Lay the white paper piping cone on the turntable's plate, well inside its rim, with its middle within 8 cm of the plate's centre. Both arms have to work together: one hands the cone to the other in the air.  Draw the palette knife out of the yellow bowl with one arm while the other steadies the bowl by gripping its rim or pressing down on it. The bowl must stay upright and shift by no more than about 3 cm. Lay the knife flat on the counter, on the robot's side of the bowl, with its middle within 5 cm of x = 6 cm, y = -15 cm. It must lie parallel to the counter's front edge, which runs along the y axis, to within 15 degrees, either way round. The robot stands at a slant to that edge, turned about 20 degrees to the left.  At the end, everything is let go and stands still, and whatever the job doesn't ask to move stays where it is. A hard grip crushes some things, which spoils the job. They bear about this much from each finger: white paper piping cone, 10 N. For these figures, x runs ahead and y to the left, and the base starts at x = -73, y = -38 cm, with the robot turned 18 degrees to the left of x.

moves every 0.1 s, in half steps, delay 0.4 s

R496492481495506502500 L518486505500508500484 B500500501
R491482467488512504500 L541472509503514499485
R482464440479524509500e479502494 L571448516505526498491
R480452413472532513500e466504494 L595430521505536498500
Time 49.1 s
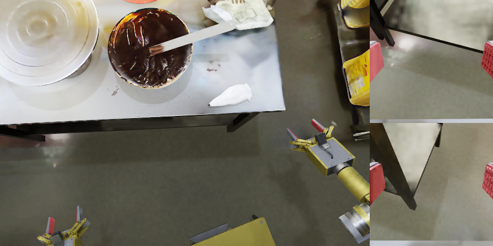C581 R598735287474566570594499535083e653680155 L403733215473565571593500536085e448680079 E500536

R469440418469534514500 L602418524507540498500
R467434430467540513500 L603418522507542498500
R459428450470544510500e398486560 L603418522508542497500
R456426464471544508500e406474584 L603420522508544497500
R456420481474542507486 L603418522507544498500
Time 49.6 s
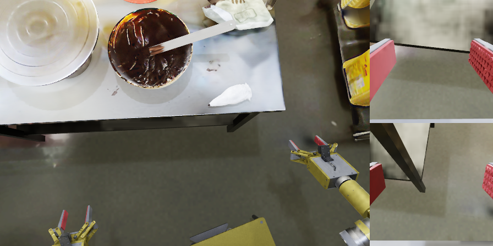C581 R597729271484578561599510513083e644680154 L420720219491563577599498514068e438678077 E500536

R453416489474544507486 L600418523507542498500
R453416489474546505489e419434606 L600418523508542497500
R454416491476546502500e455430620 L601418521508544497500e427438575
R460416493478546496500 L601418521507544498500e436434585
R462416494481548493500 L600416523507542498500
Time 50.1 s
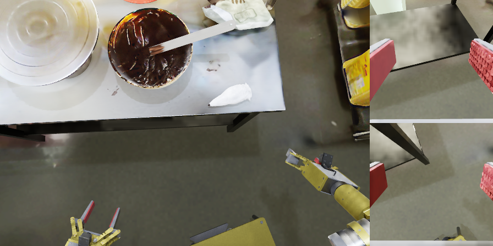C581 R588710258499592539593516466075e616672169 L448698224525558578596496472068e416669084 E500536

R462416492482548491500e469402598 L600414525507540498500
R462416494482546491500 L601414521507540498500
R470426495485540490500 L590422521507536498500
R472434494486536491500 L580428522505530498500
R482452497491524495500 L557452513503520497500
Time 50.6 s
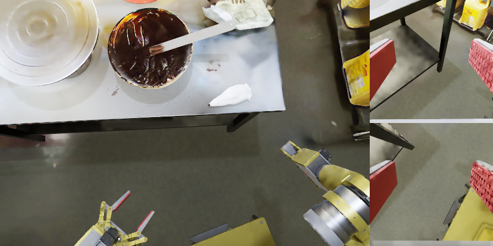C581 R576690254512598513566502425067e600651195 L476676229556552564576498435068e401654105 E500536

R492466503497514497500 L535470509503512497500
R497484501499508497500 L518486505
R501494503e508494512 L506496502
R503498503e510498508 L504500500
R505498504 L504500500
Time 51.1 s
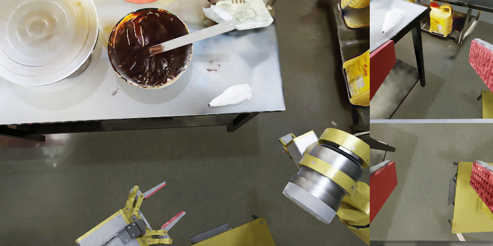C581 R569675251520598494537487408067e595629210 L495659233573548549556500417068e402643125 E500536

R504498501 L504500500
R504496501
hold
hold
hold
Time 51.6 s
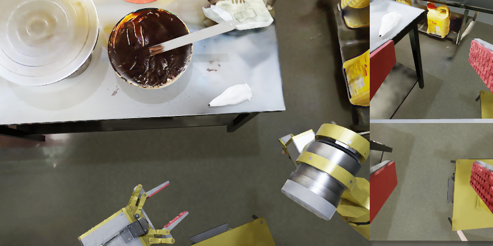C581 R568674251521598493535486408067e595627212 L496659234574548548554500416068e403642126 E500536

hold
R500486500e500486500 L500486500e499484502
R500472500e500474500 L500472500e499470502
R497468501e501464498 L499468502e504464500
R500464500e503460499 L500464500e505460498
R500466500e503462497 L500466500e506460496
R500464500e503458497 L500462500e506458496
R500464500e501460496 L500464500e505460498
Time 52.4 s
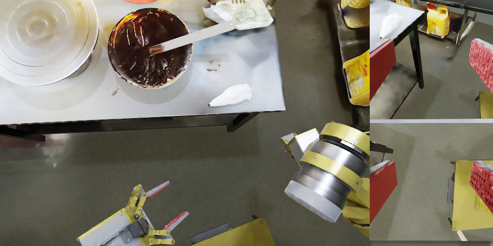C581 R569670251521598493535486408067e595624212 L497656234574548547554500416068e403639127 E500536

R500466500e502460494 L497468501e508460495
R500462500e504458495 L500462500e508458495
R500464500e503460497 L500462500e505458498
R501464498e503462499 L500464500e503460499
R500466500e503462497 L500466500e506462496
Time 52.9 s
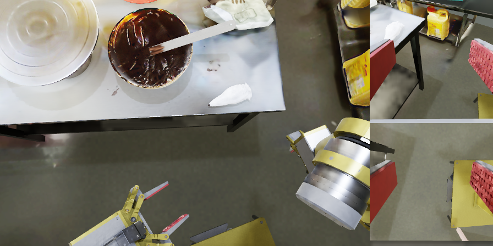C581 R568662251521598493535486407067e595616213 L496647234574548547554500416068e402631127 E500536

R500464500e501458496 L500464500e506458496
R500464500e501460498 L500464500e503460497
R500466500e503462497 L500466500e508460497
R500464500e503458497 L500464500e506458496
R500464500e501460496 L500464500e505460498
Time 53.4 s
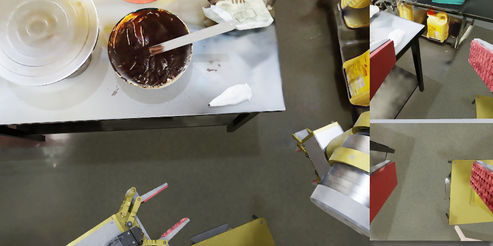C581 R568653251521598493535486408067e595606213 L497638234574548547554500416068e403622127 E500536

R500466500e502462494 L500466500e508460497
R501472498e504466495 L500470500e508464497
R500488500e503484497 L500486500e505482498
R500498500e503492497 Le506492496
Re503494497 Le506492496
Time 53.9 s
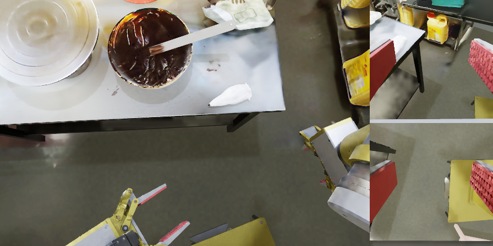C581 R569644251521598493535486407067e595599213 L497630234574548547554500416068e402614127 E500536

Re503494497 Le506492496
Re501494496 Le508494497
hold
hold
hold
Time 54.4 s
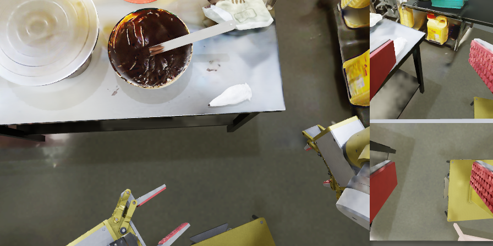C581 R568642251521598493535486408067e595596213 L497627234574548547554500416068e402611127 E500536

hold
B505501500
B510502500
B514503499
B517504499
B518505499
B518505499
B519505499
B519504499
B519504500
B518504499
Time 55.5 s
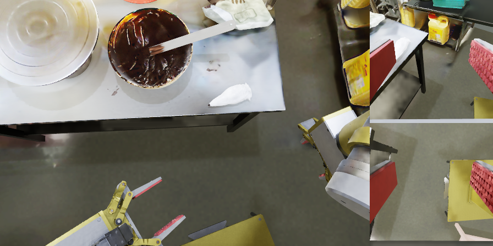C581 R566642255521598493535486408067e593596216 L494627237574548547554500416068e400611131 E500536

B518505499
B518505499
B518505499
B519504499
B518504499
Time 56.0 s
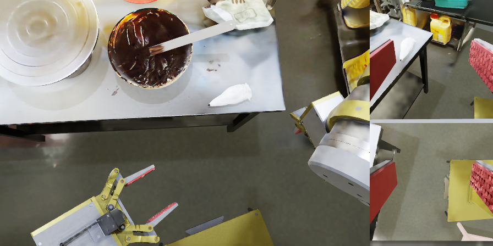C581 R563642260521598493535486408067e589596222 L491627243574548547554500416068e397611136 E500536

B518504499
B518505499
B518505499
B519505499
B519504499
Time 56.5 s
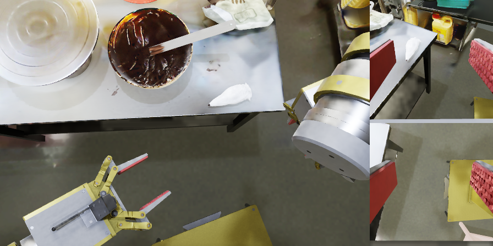C581 R560642265521598493535486407067e586596227 L488627248574548547554500416068e394611141 E500536

B519504499
B518504499
B518505499
B518505499
B518505499
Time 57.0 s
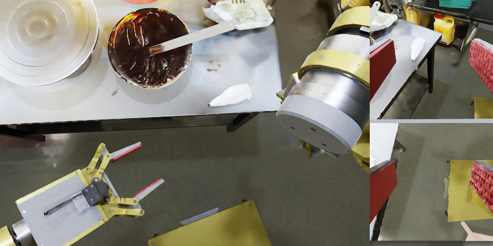C581 R557642270521598493535486407067e583596232 L485627253574548547554500416068e391611147 E500536

B519504498
B519504498
B519504499
B518504499
B518505499
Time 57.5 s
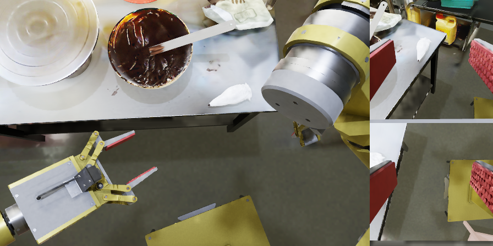C581 R554642275521598493535486407067e580596237 L482627258574548547554500416068e387611152 E500536

B518505499
B518505499
B518505499
B518504498
B518504498
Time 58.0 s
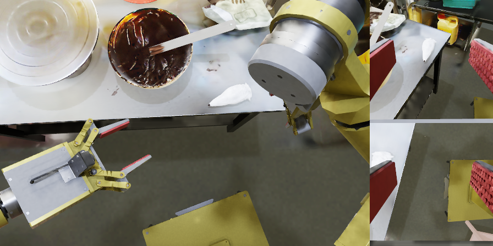C581 R551642281521598493535486407067e577596242 L479627263574548547554500416068e384611158 E500536

B519504499
B519504499
B519505499
B518505499
B518505499
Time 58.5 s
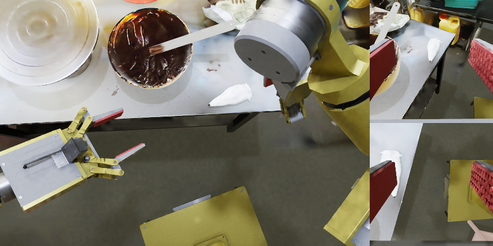C581 R548642286521598493534486407067e574596247 L476627269574548547553500415068e381611163 E500536

B518505499
B518504498
B518504498
B518504499
B518504499
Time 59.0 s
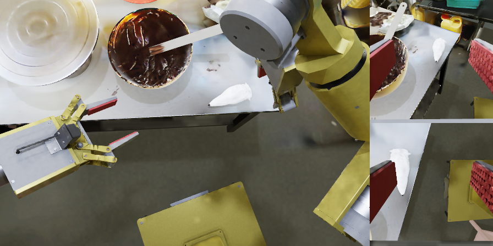C581 R545642291521598493534486407067e571596252 L473627274574548547553500415068e378611169 E500536

B519505499
B519505499
B519505499
B519505499
B518504498
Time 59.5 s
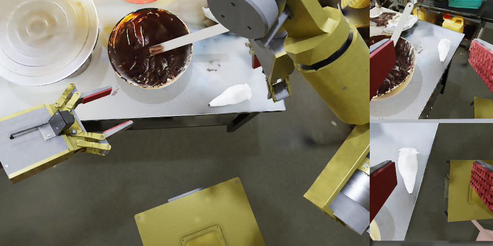C581 R543642296521598493534486407067e568596257 L470627279574548546553500415068e375611174 E500536

B518504498
B518504498
B518505499
B518505499
B518505499
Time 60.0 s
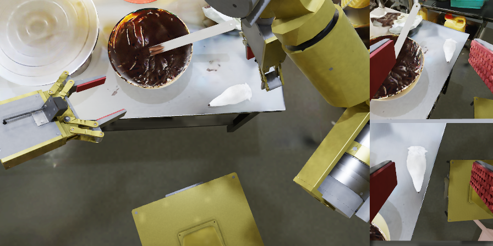C581 R540642301521598493534486407067e565596262 L467627285574548546553500415068e372611180 E500536

B518504499
B518504499
B519504499
B519505499
B519505499
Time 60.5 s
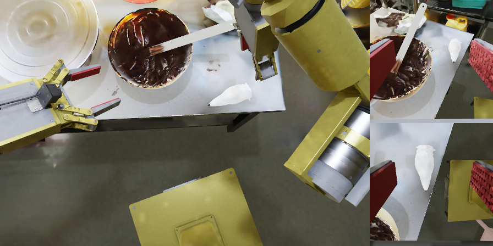C581 R537642306521598493534486407067e563596267 L465627290574548546553500415068e369611185 E500536

B514504499
B508503499
hold
hold
hold
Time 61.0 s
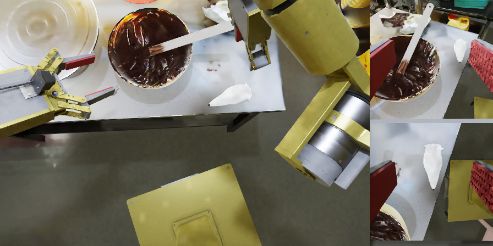C581 R534642311521598493533486407067e560596272 L462627295575548546552500415068e366611190 E500536

hold
E478580
E478580
E491535
E499505
hold
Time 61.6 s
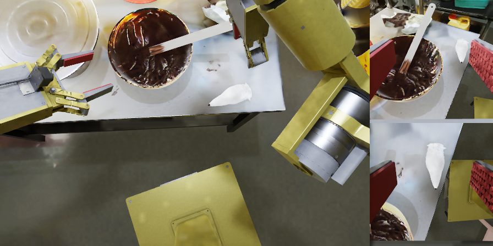C581 R533642312521598493533486407067e559596273 L461627296575548546552500415068e365611192 E500537

hold
R505516495501500504500
R509534490502502509500
R515564481502504515500
R524590473503506519500e570604478
R522602473503506519500e584604473
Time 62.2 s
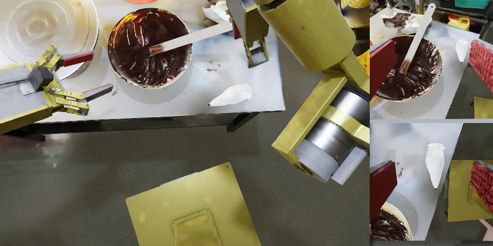C581 R533642312520598493533487407067e560598273 L461627296575548546552500415068e365611192 E496551

R524602480504504518500
R520600480500504515500
R512592485500504515500
R509578488501504511500e562548471
R509566490500504508500e560536479
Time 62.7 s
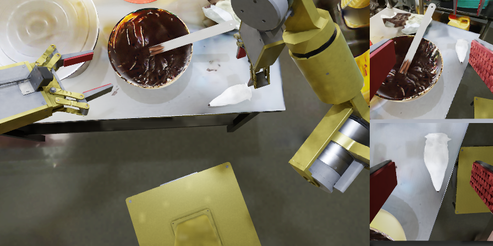C581 R538663307504600496531495405067e573619267 L461627296575548546552500415068e365611192 E496551

R508544494500502506500
R505524497
R502510499
hold
hold
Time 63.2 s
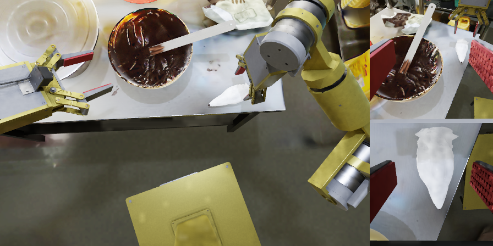C581 R540683304492600497527499404067e587633258 L461627296575548546552500415068e365611192 E496551

hold
R501508498
R501516498499498502500
R499528498
R499538498500496500500
R501538498e525506499
R502534499e525504500
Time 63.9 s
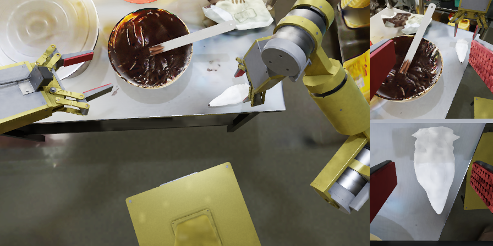C581 R540687304491600498528500404067e590635256 L461627296575548546552500415068e365611192 E496551

R504530499
R501526498
R501518498
R502510499
R500504500
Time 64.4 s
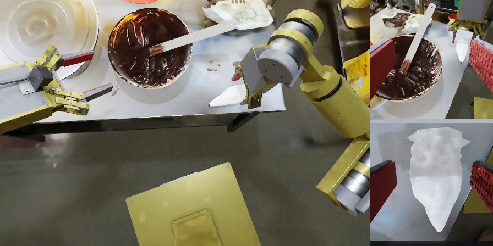C581 R540696304490600498530501404067e594637254 L461627296575548546552500415068e365611192 E496551

hold
hold
hold
R500498500500500500480
R500500500500500500480
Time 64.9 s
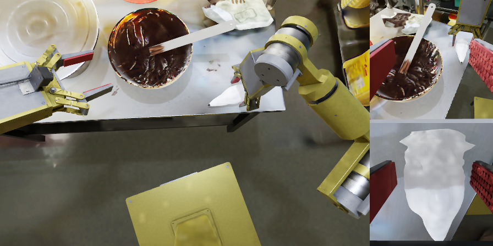C581 R540700304491600497529500404067e595638253 L461627296575548546552500415068e365611192 E496551

R500500500500500500485
hold
hold
hold
R500498500500500500496
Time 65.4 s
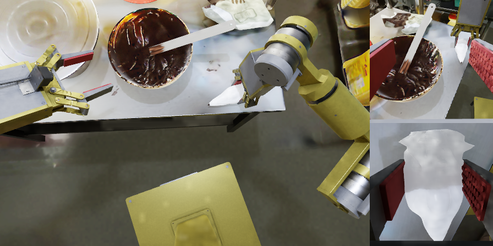C581 R540700304491600497529500404045e595638253 L461627296575548546552500415068e365611192 E496551

hold
hold
hold
hold
hold
hold
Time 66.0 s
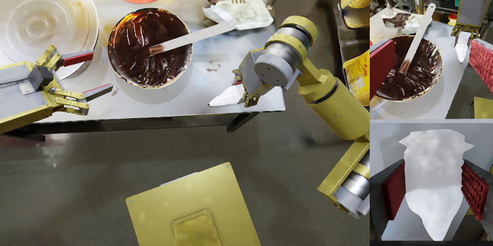C581 R540700304491600497529500404044e595638254 L461627296575548546552500415068e365611192 E496551

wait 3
R500488500 L504500499500502500500
R500476500 L511500499500504500500
R498452499 L522498496500508500500
R496430501 L531498494500512500500
R484412504501500504500 L535498495500512500500
R474400503 L535498495500512500500
R464400503499500504500 L533500494499514502500
R454404502498498506500e461452543 L533500494500512500500
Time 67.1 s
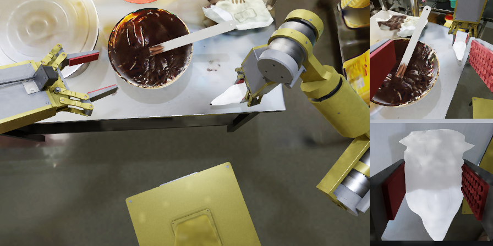C581 R541693303492600497530499405044e593636256 L465627296577548542548500412068e366610194 E496551

R448406500e461446543 L534498497500510500500
R441408505501498504500 L534500497500512500500
R433412503500498506500 L535498499502510501500
R428418499 L534500503500506500500
R434430501499500504500e470436535 L529502506
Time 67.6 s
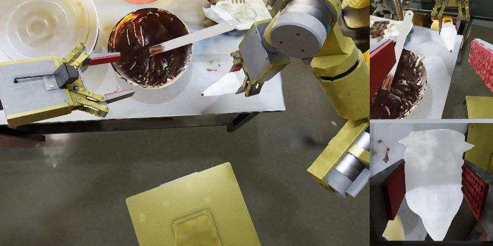C581 R532667304488599496530500405044e583626265 L474627294581548533538500407068e371609200 E496551

R438438500e486438536 L525502507
R462460502501498502500 L517502505
R479476501 L510502503
R490488499 L504500501
R496496501e511490511
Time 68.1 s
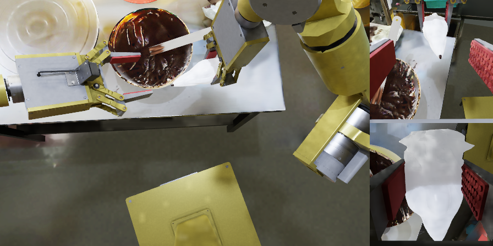C581 R514646303484599494531499405044e571611272 L482628294583549527531500405068e377607205 E496551

Re513494512
R504500501
hold
hold
hold
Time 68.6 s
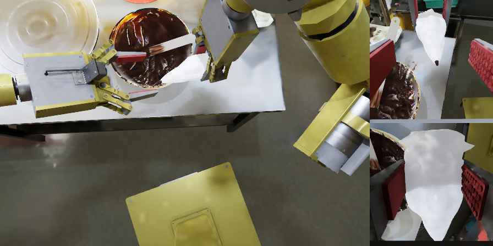C581 R509642303483598495531500405044e570605276 L484628295583549527531500405068e378608206 E496551

hold
L510504503
L519510507
L536520512
L548526515
L552528514502500499500
L552528514
L544526512
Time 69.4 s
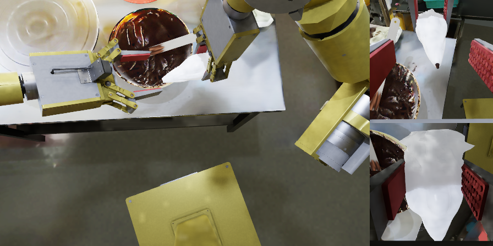C581 R509642303483598495531500405044e570605276 L487630296583549527531500405068e381608207 E496551

L539520510
L533516509
L529514508e533506507
L519510505e524506504
L512504503
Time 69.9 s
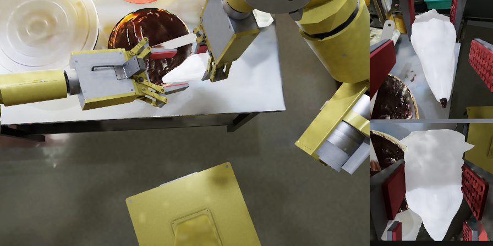C581 R509642303483598495531500405044e570605276 L500637300583548528532501405068e390610211 E496551

L504502501
hold
hold
hold
L500498500500500500480
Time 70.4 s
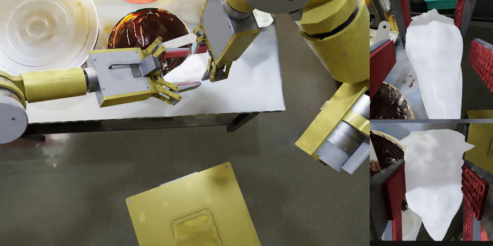C581 R509642303483598495531500405044e570605276 L505640302583548528532501405068e396611212 E496551

L500498500500500500480
L500500500500500500485
hold
hold
hold
L500500500500500500496
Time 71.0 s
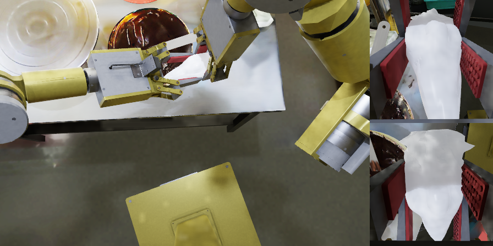C581 R510642303483598495531500405044e570605276 L505640302583548528532501405045e396611212 E496551

hold
hold
hold
hold
hold
hold
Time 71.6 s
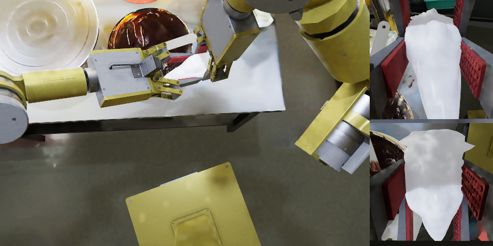C581 R510642303483598495531500405044e570605276 L505640302583548528532501405044e396612212 E496551

hold
hold
hold
R500498500500500500526
R500498500500500500526
R500498500500500500520
R500498500500500500506
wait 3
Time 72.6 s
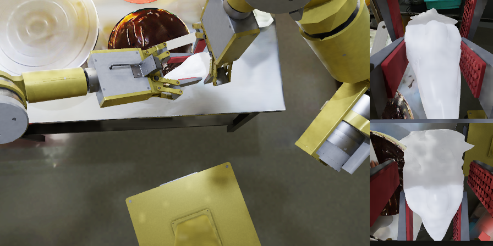C581 R510642303483598495531500405066e570605276 L505640302583548528531501405044e396612212 E496551

R504498501 L487496501
R505498503 L475494500
R511496505e526490519 L450494507500498500500
R515492504e533488523 L430496514500494500500
R520492510 L419500524500486500500
R519492507 L415504531501482498500
R517492507 L415508531501482498500
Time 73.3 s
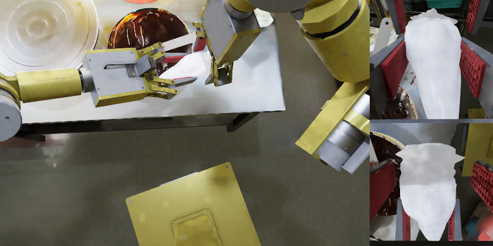C581 R510641303483598495531500405068e571604277 L501640302583548528532500405044e394612211 E496551

R517492507e526490517 L415508533500482500500
R518492511e530486520 L415506533500482500500
R521492514503502497500 L413506530501480498500e481518472
R513494520508502494500 L413508530501480498500e485520471
R505496526510502492500 L415508531500482500500
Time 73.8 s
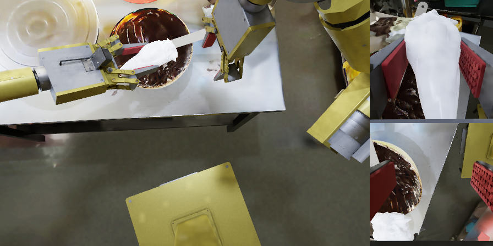C581 R515640305483598494531500405068e577603280 L480641309579547539544501410044e384613205 E496551

R499498529511504490500 L415506531500482500500
R494500531513504489500 L415506533501480498500
R492502529513504489500e495472511 L415508533501480498500
R492504529513504489500e497472512 L413508530501482498500
R496508530513504489500 L413506530500482500500
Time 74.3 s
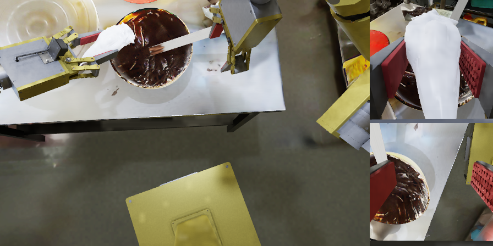C581 R518638310488599501529504405068e580599283 L456642318571546553559501419044e377616199 E496551

R495508528513504489500 L415506531500482500500
R495510528513504489483 L415506531501482498500e498504491
R495514528513504491483 L415506531501482498500e502504494
R494516523513504491487 L424510529502484499500
R494518521511504490500 L434518524500486500500
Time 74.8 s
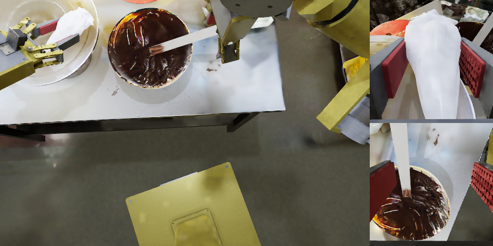C581 R517640319498599514526514404068e577594285 L433644327561545565573501431044e373616195 E496551

R495520519511504490500e488492497 L459528514498492499500
R495520519510504492500 L481532507
R495518517510502494500 L491528504
R496516515508502494500 L496522501
R497512510505502495500 L498516499
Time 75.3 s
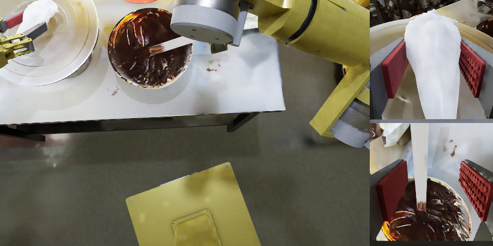C581 R515645326508596525524523406048e573592284 L413648334551544574582500443044e372616194 E496551

R499506504e488510491 L500508500
Re492510492
hold
hold
hold
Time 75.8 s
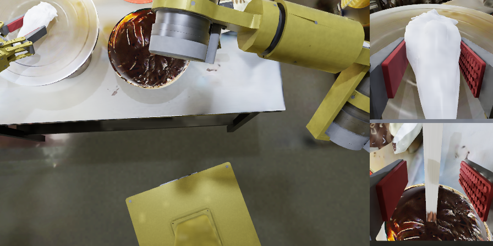C581 R514648330514594532523529407049e570591283 L411654335551544574582500443044e373617194 E496551

L500500500502498501526
L500500500500498500525
L501502498498500499519
hold
hold
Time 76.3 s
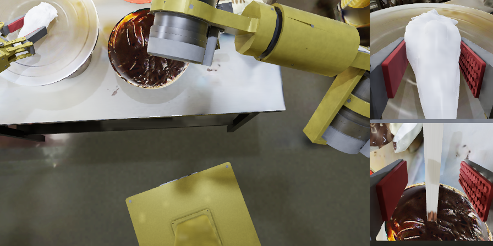C581 R514649330513594533523529407049e569593282 L411654335550544574583501444047e374617194 E496551

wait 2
L498486499
L497474497
L497454495
L496436493
L517440484501506502500
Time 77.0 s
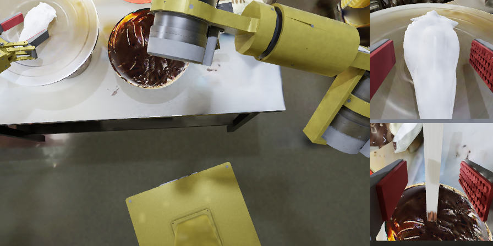C581 R514649330513594533523529407049e569593282 L411654335550544575583500444069e373617194 E496551

L538448475500512506500
L565474466499518510500
L590494460499524512500
L596504458499526512500
L596504458499526512500
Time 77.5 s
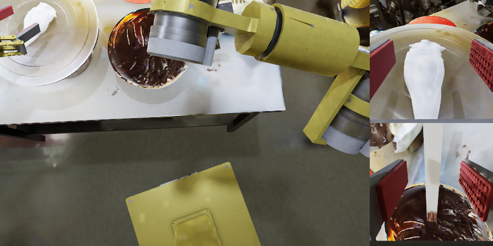C581 R514649330513594533523529407049e569593282 L413641332552545573581501442069e370615193 E496551

L596502458499526510500e525500521
L596502458499526510500e529500524
L598504458497526512500
L598504458499526512500
L594514459499526510500
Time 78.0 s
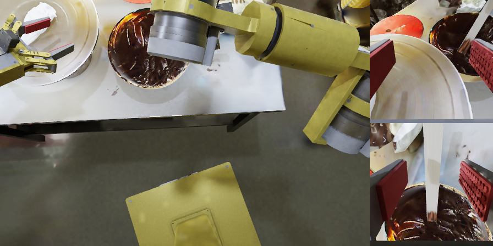C581 R514649330513594533523529407049e569593282 L436640321561552559566508425069e371613196 E496551

L591524460499524510500
L587540463500520508477
L578560465498518506477
L564562472499514504484
L549560478499510502500e536528495
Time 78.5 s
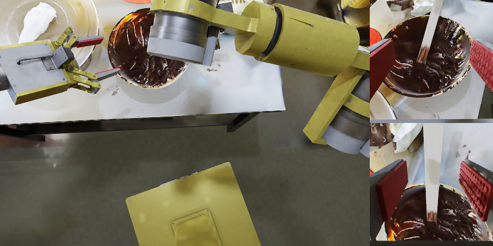C581 R514649330513594533523529407049e569593282 L463643309568559543544513411069e379612203 E496551

L533542484499506502500e528522495
L522524489
L510512494
L502502499
hold
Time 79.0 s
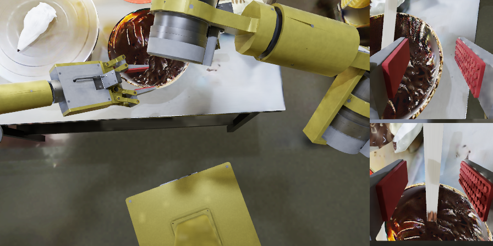C581 R514649330513594533523529407049e569593282 L480658302570563532530515406044e387616205 E496551

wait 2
R503508505 L504508501
R506518508 L508518502500502500500
R511532513501500498500 L514534504
R514544518 L519544507498502499500
R514544516 L519542507
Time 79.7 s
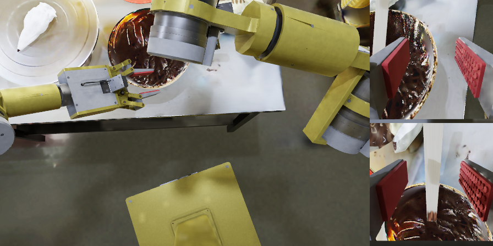C581 R513649330513594533523529407049e569593282 L482660301570563532530515406044e390618204 E496551

R511540513e503530488 L514536510
R508532510e500528485 L512528508
R505528505 L513524506
R505518505 L510518503
R503510505 L506508502
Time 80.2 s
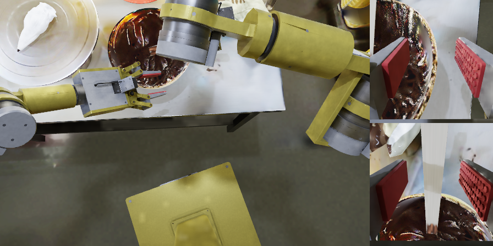C581 R516659334514593533523529407049e572597282 L485670303571564531528514405044e394619206 E496551

R499504502 L502504501
hold
hold
hold
hold
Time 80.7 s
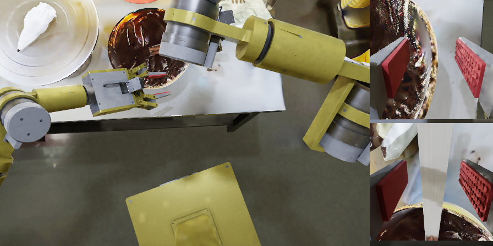C581 R517664335514593533523529407049e572601280 L488675304571564531528514405044e398620206 E496551

R502500501501498498495 L499498502500500500495
R502500501501498498495 L500498500500500500495
R500498500500500500495 L500498500500500500495
R500498500500500500492 L500500500500500500492
R500500500500500500492 L500498500500500500495
R500500500500500500492 L500500500500500500492
R500498500500500500492 L500500500500500500492
R500498500500500500492 L500498500500500500495
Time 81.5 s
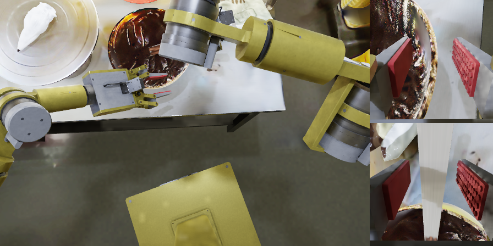C581 R517664336514593533524529407043e572601280 L488675304571564531528514405038e398620206 E496551

R500500500500500500492 L500498500500500500492
R500500500500500500492 L500500500500500500492
R500498500500500500492 L500500500500500500495
R500500500500500500492 L500498500500500500492
R500500500500500500495 L500498500500500500493
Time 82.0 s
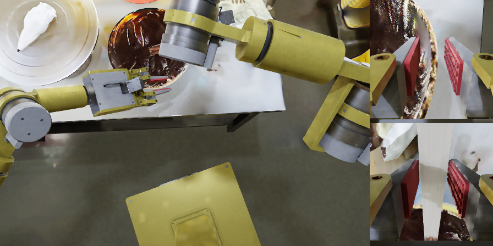C581 R517664336514593533524529407026e572601280 L488675304571564531528514405023e398620206 E496551

R500498500500500500495 L500500500500500500494
R500498500500500500506 L500500500500500500495
L500498500500500500495
L500498500500500500495
L500500500500500500506
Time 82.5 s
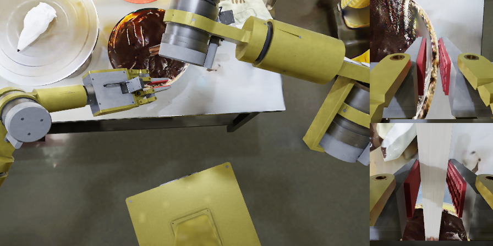C581 R517664336514593533524529407024e572601280 L488675304571564531529514405011e398620206 E496551

hold
hold
hold
R506496502
R512490501
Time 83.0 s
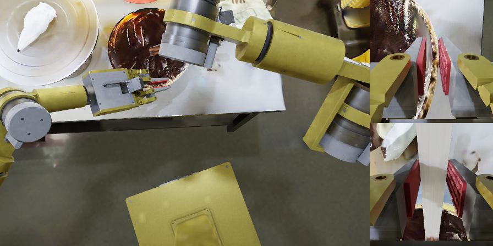C581 R517664336514593533524529407024e572601280 L488675304571564531529514405011e398620206 E496551

R522482502
R529476501
R531472502
R528468503501500504500
R518458503501500513500e526512503
R506450502500500516500e524508502
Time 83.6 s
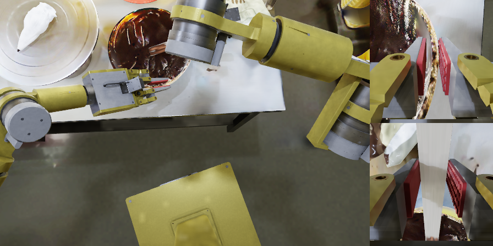C581 R521661336515593533524529407024e575601281 L488675304571564531529514405011e398620206 E496551

R498454499499500518500
R493456502499500518500
R496470501499502512500
R498482501500502508500
R498492499
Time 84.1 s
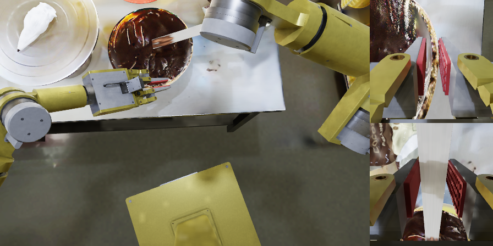C581 R525651336506594533522531407024e582603283 L488675304571564531529514405011e398620206 E496551

hold
hold
hold
L500500500500500500530
L500500500500500500530
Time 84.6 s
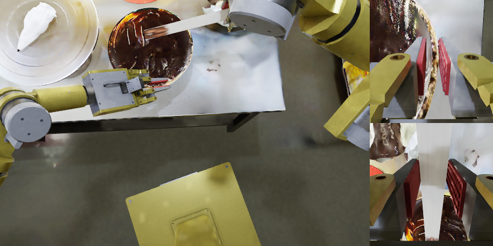C581 R524645336498595532518532407024e584603284 L488675304571564531529514405011e398620206 E496551

L500498500500500500523
L500498500500500500505
hold
hold
hold
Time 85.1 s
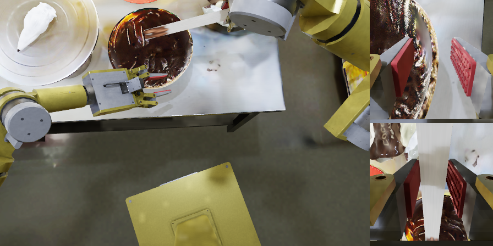C581 R524645336498595532518532407024e584603284 L488675304571564531528514405038e398620206 E496551

L495486497
L488472492
L476448487
L469430483
R492504483497500503500 L458424480
R485508465492500506500 L450420478
R475518433486500513500 L435420478498498499500
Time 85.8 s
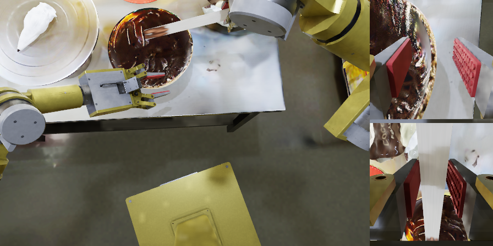C581 R524645336498595532518532407024e584603283 L486671303571563531529514405040e395619206 E496551

R464526410481502518500 L424424475496498499500
R461532400478502519500 L415428477496496499500
R461528400478502521500 L407434477494496498500
R463540405478502519500 L397452476494496498540
R463550413481502518500 L385468479494494498540
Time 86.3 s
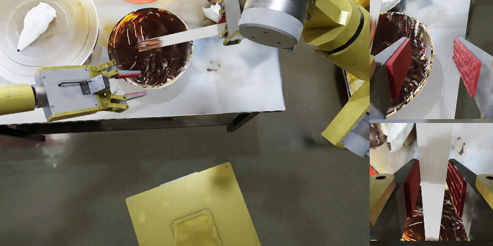C581 R521648326491596525515526405024e584608280 L473650296571564530529512405040e382615203 E496551

R473572439482502514500 L382476478494496498532e457484468
R481586464485500510500 L380480478492496498512e462484471
R490592485490500508500 L396482480492494498500
R498592499493502504500 L407484483494494498500
R499592504493502504500 L437490489
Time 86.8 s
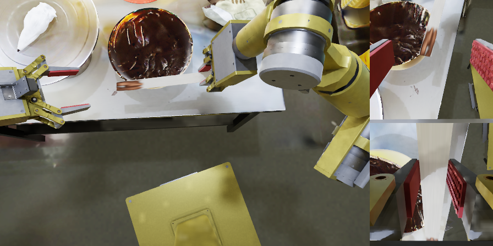C581 R510659301474596507510510401024e584622269 L446637289571564528532506406075e366608196 E496551

R498592508495500505500e529520483 L462492496
R501576511 L484496498
R503560513496500499500 L496498499
R503542513
R503530513
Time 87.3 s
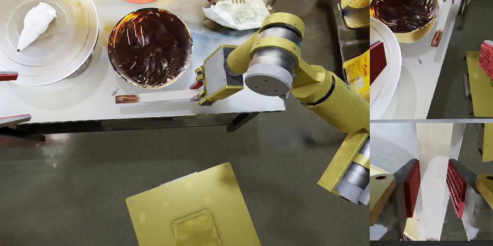C581 R506683299466594499508502400024e591632261 L422633285571564528536501407081e358603190 E496551

R501522513
R501518511
R500512508
R501506504
hold
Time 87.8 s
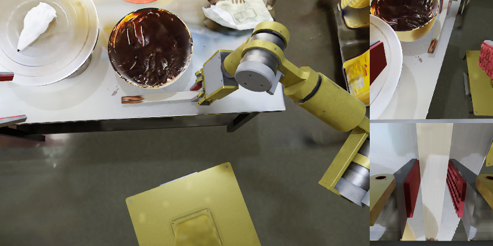C581 R507697303467594497508500400024e593633260 L421633284571564528536501407081e358603190 E496551

hold
hold
hold
R500500500500500500519
R500498500500500500519
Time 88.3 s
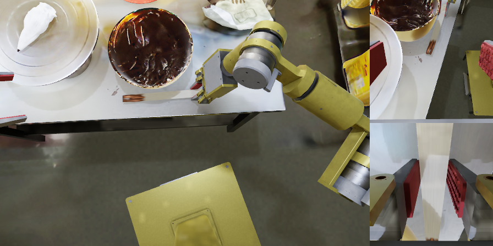C581 R507699304467594497508500400024e593633260 L421633284571564528536501407081e358603190 E496551

R500498500500500500516
R498500499500500500505
hold
hold
hold
R502486501
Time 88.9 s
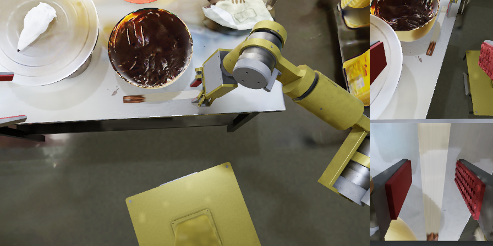C581 R507699304467594497508500400041e593633260 L421633284571564528536501407081e358603190 E496551

R506472502
R508448502
R510430501
R512418503
R514412504
R514416504501500502540
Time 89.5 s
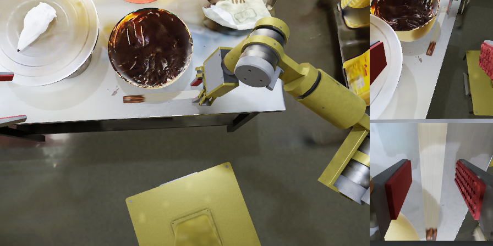C581 R508695304467594496509499400041e593632261 L421633284571564528536501407081e358603190 E496551

R512422503502500501540
R505444503502500501532
R503468503500500500513
R501486502
R498496501
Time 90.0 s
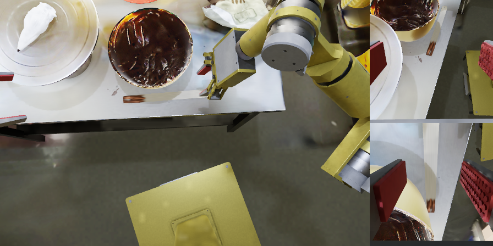C581 R512674304467594497509500400060e593628266 L421633284571564528536501407081e358603190 E496551

hold
hold
hold
hold
hold
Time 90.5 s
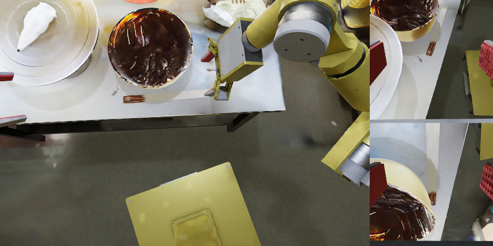C581 R513667305467594497509500400081e592625269 L421633284571564528536501407081e358603190 E496551

hold
hold
hold
hold
hold
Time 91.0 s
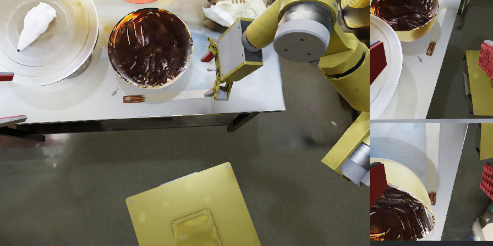C581 R513667305467594497508500400081e592625269 L421633284571564528536501407081e358603190 E496551

hold
hold
hold
hold
hold
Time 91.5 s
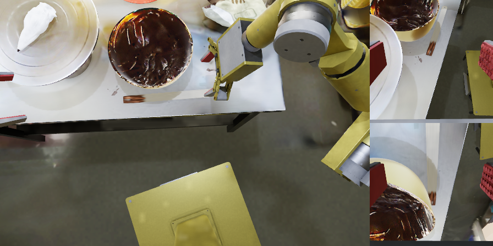C581 R513667305467594497508500400081e592625269 L421633284571564528536501407081e358603190 E496551

done
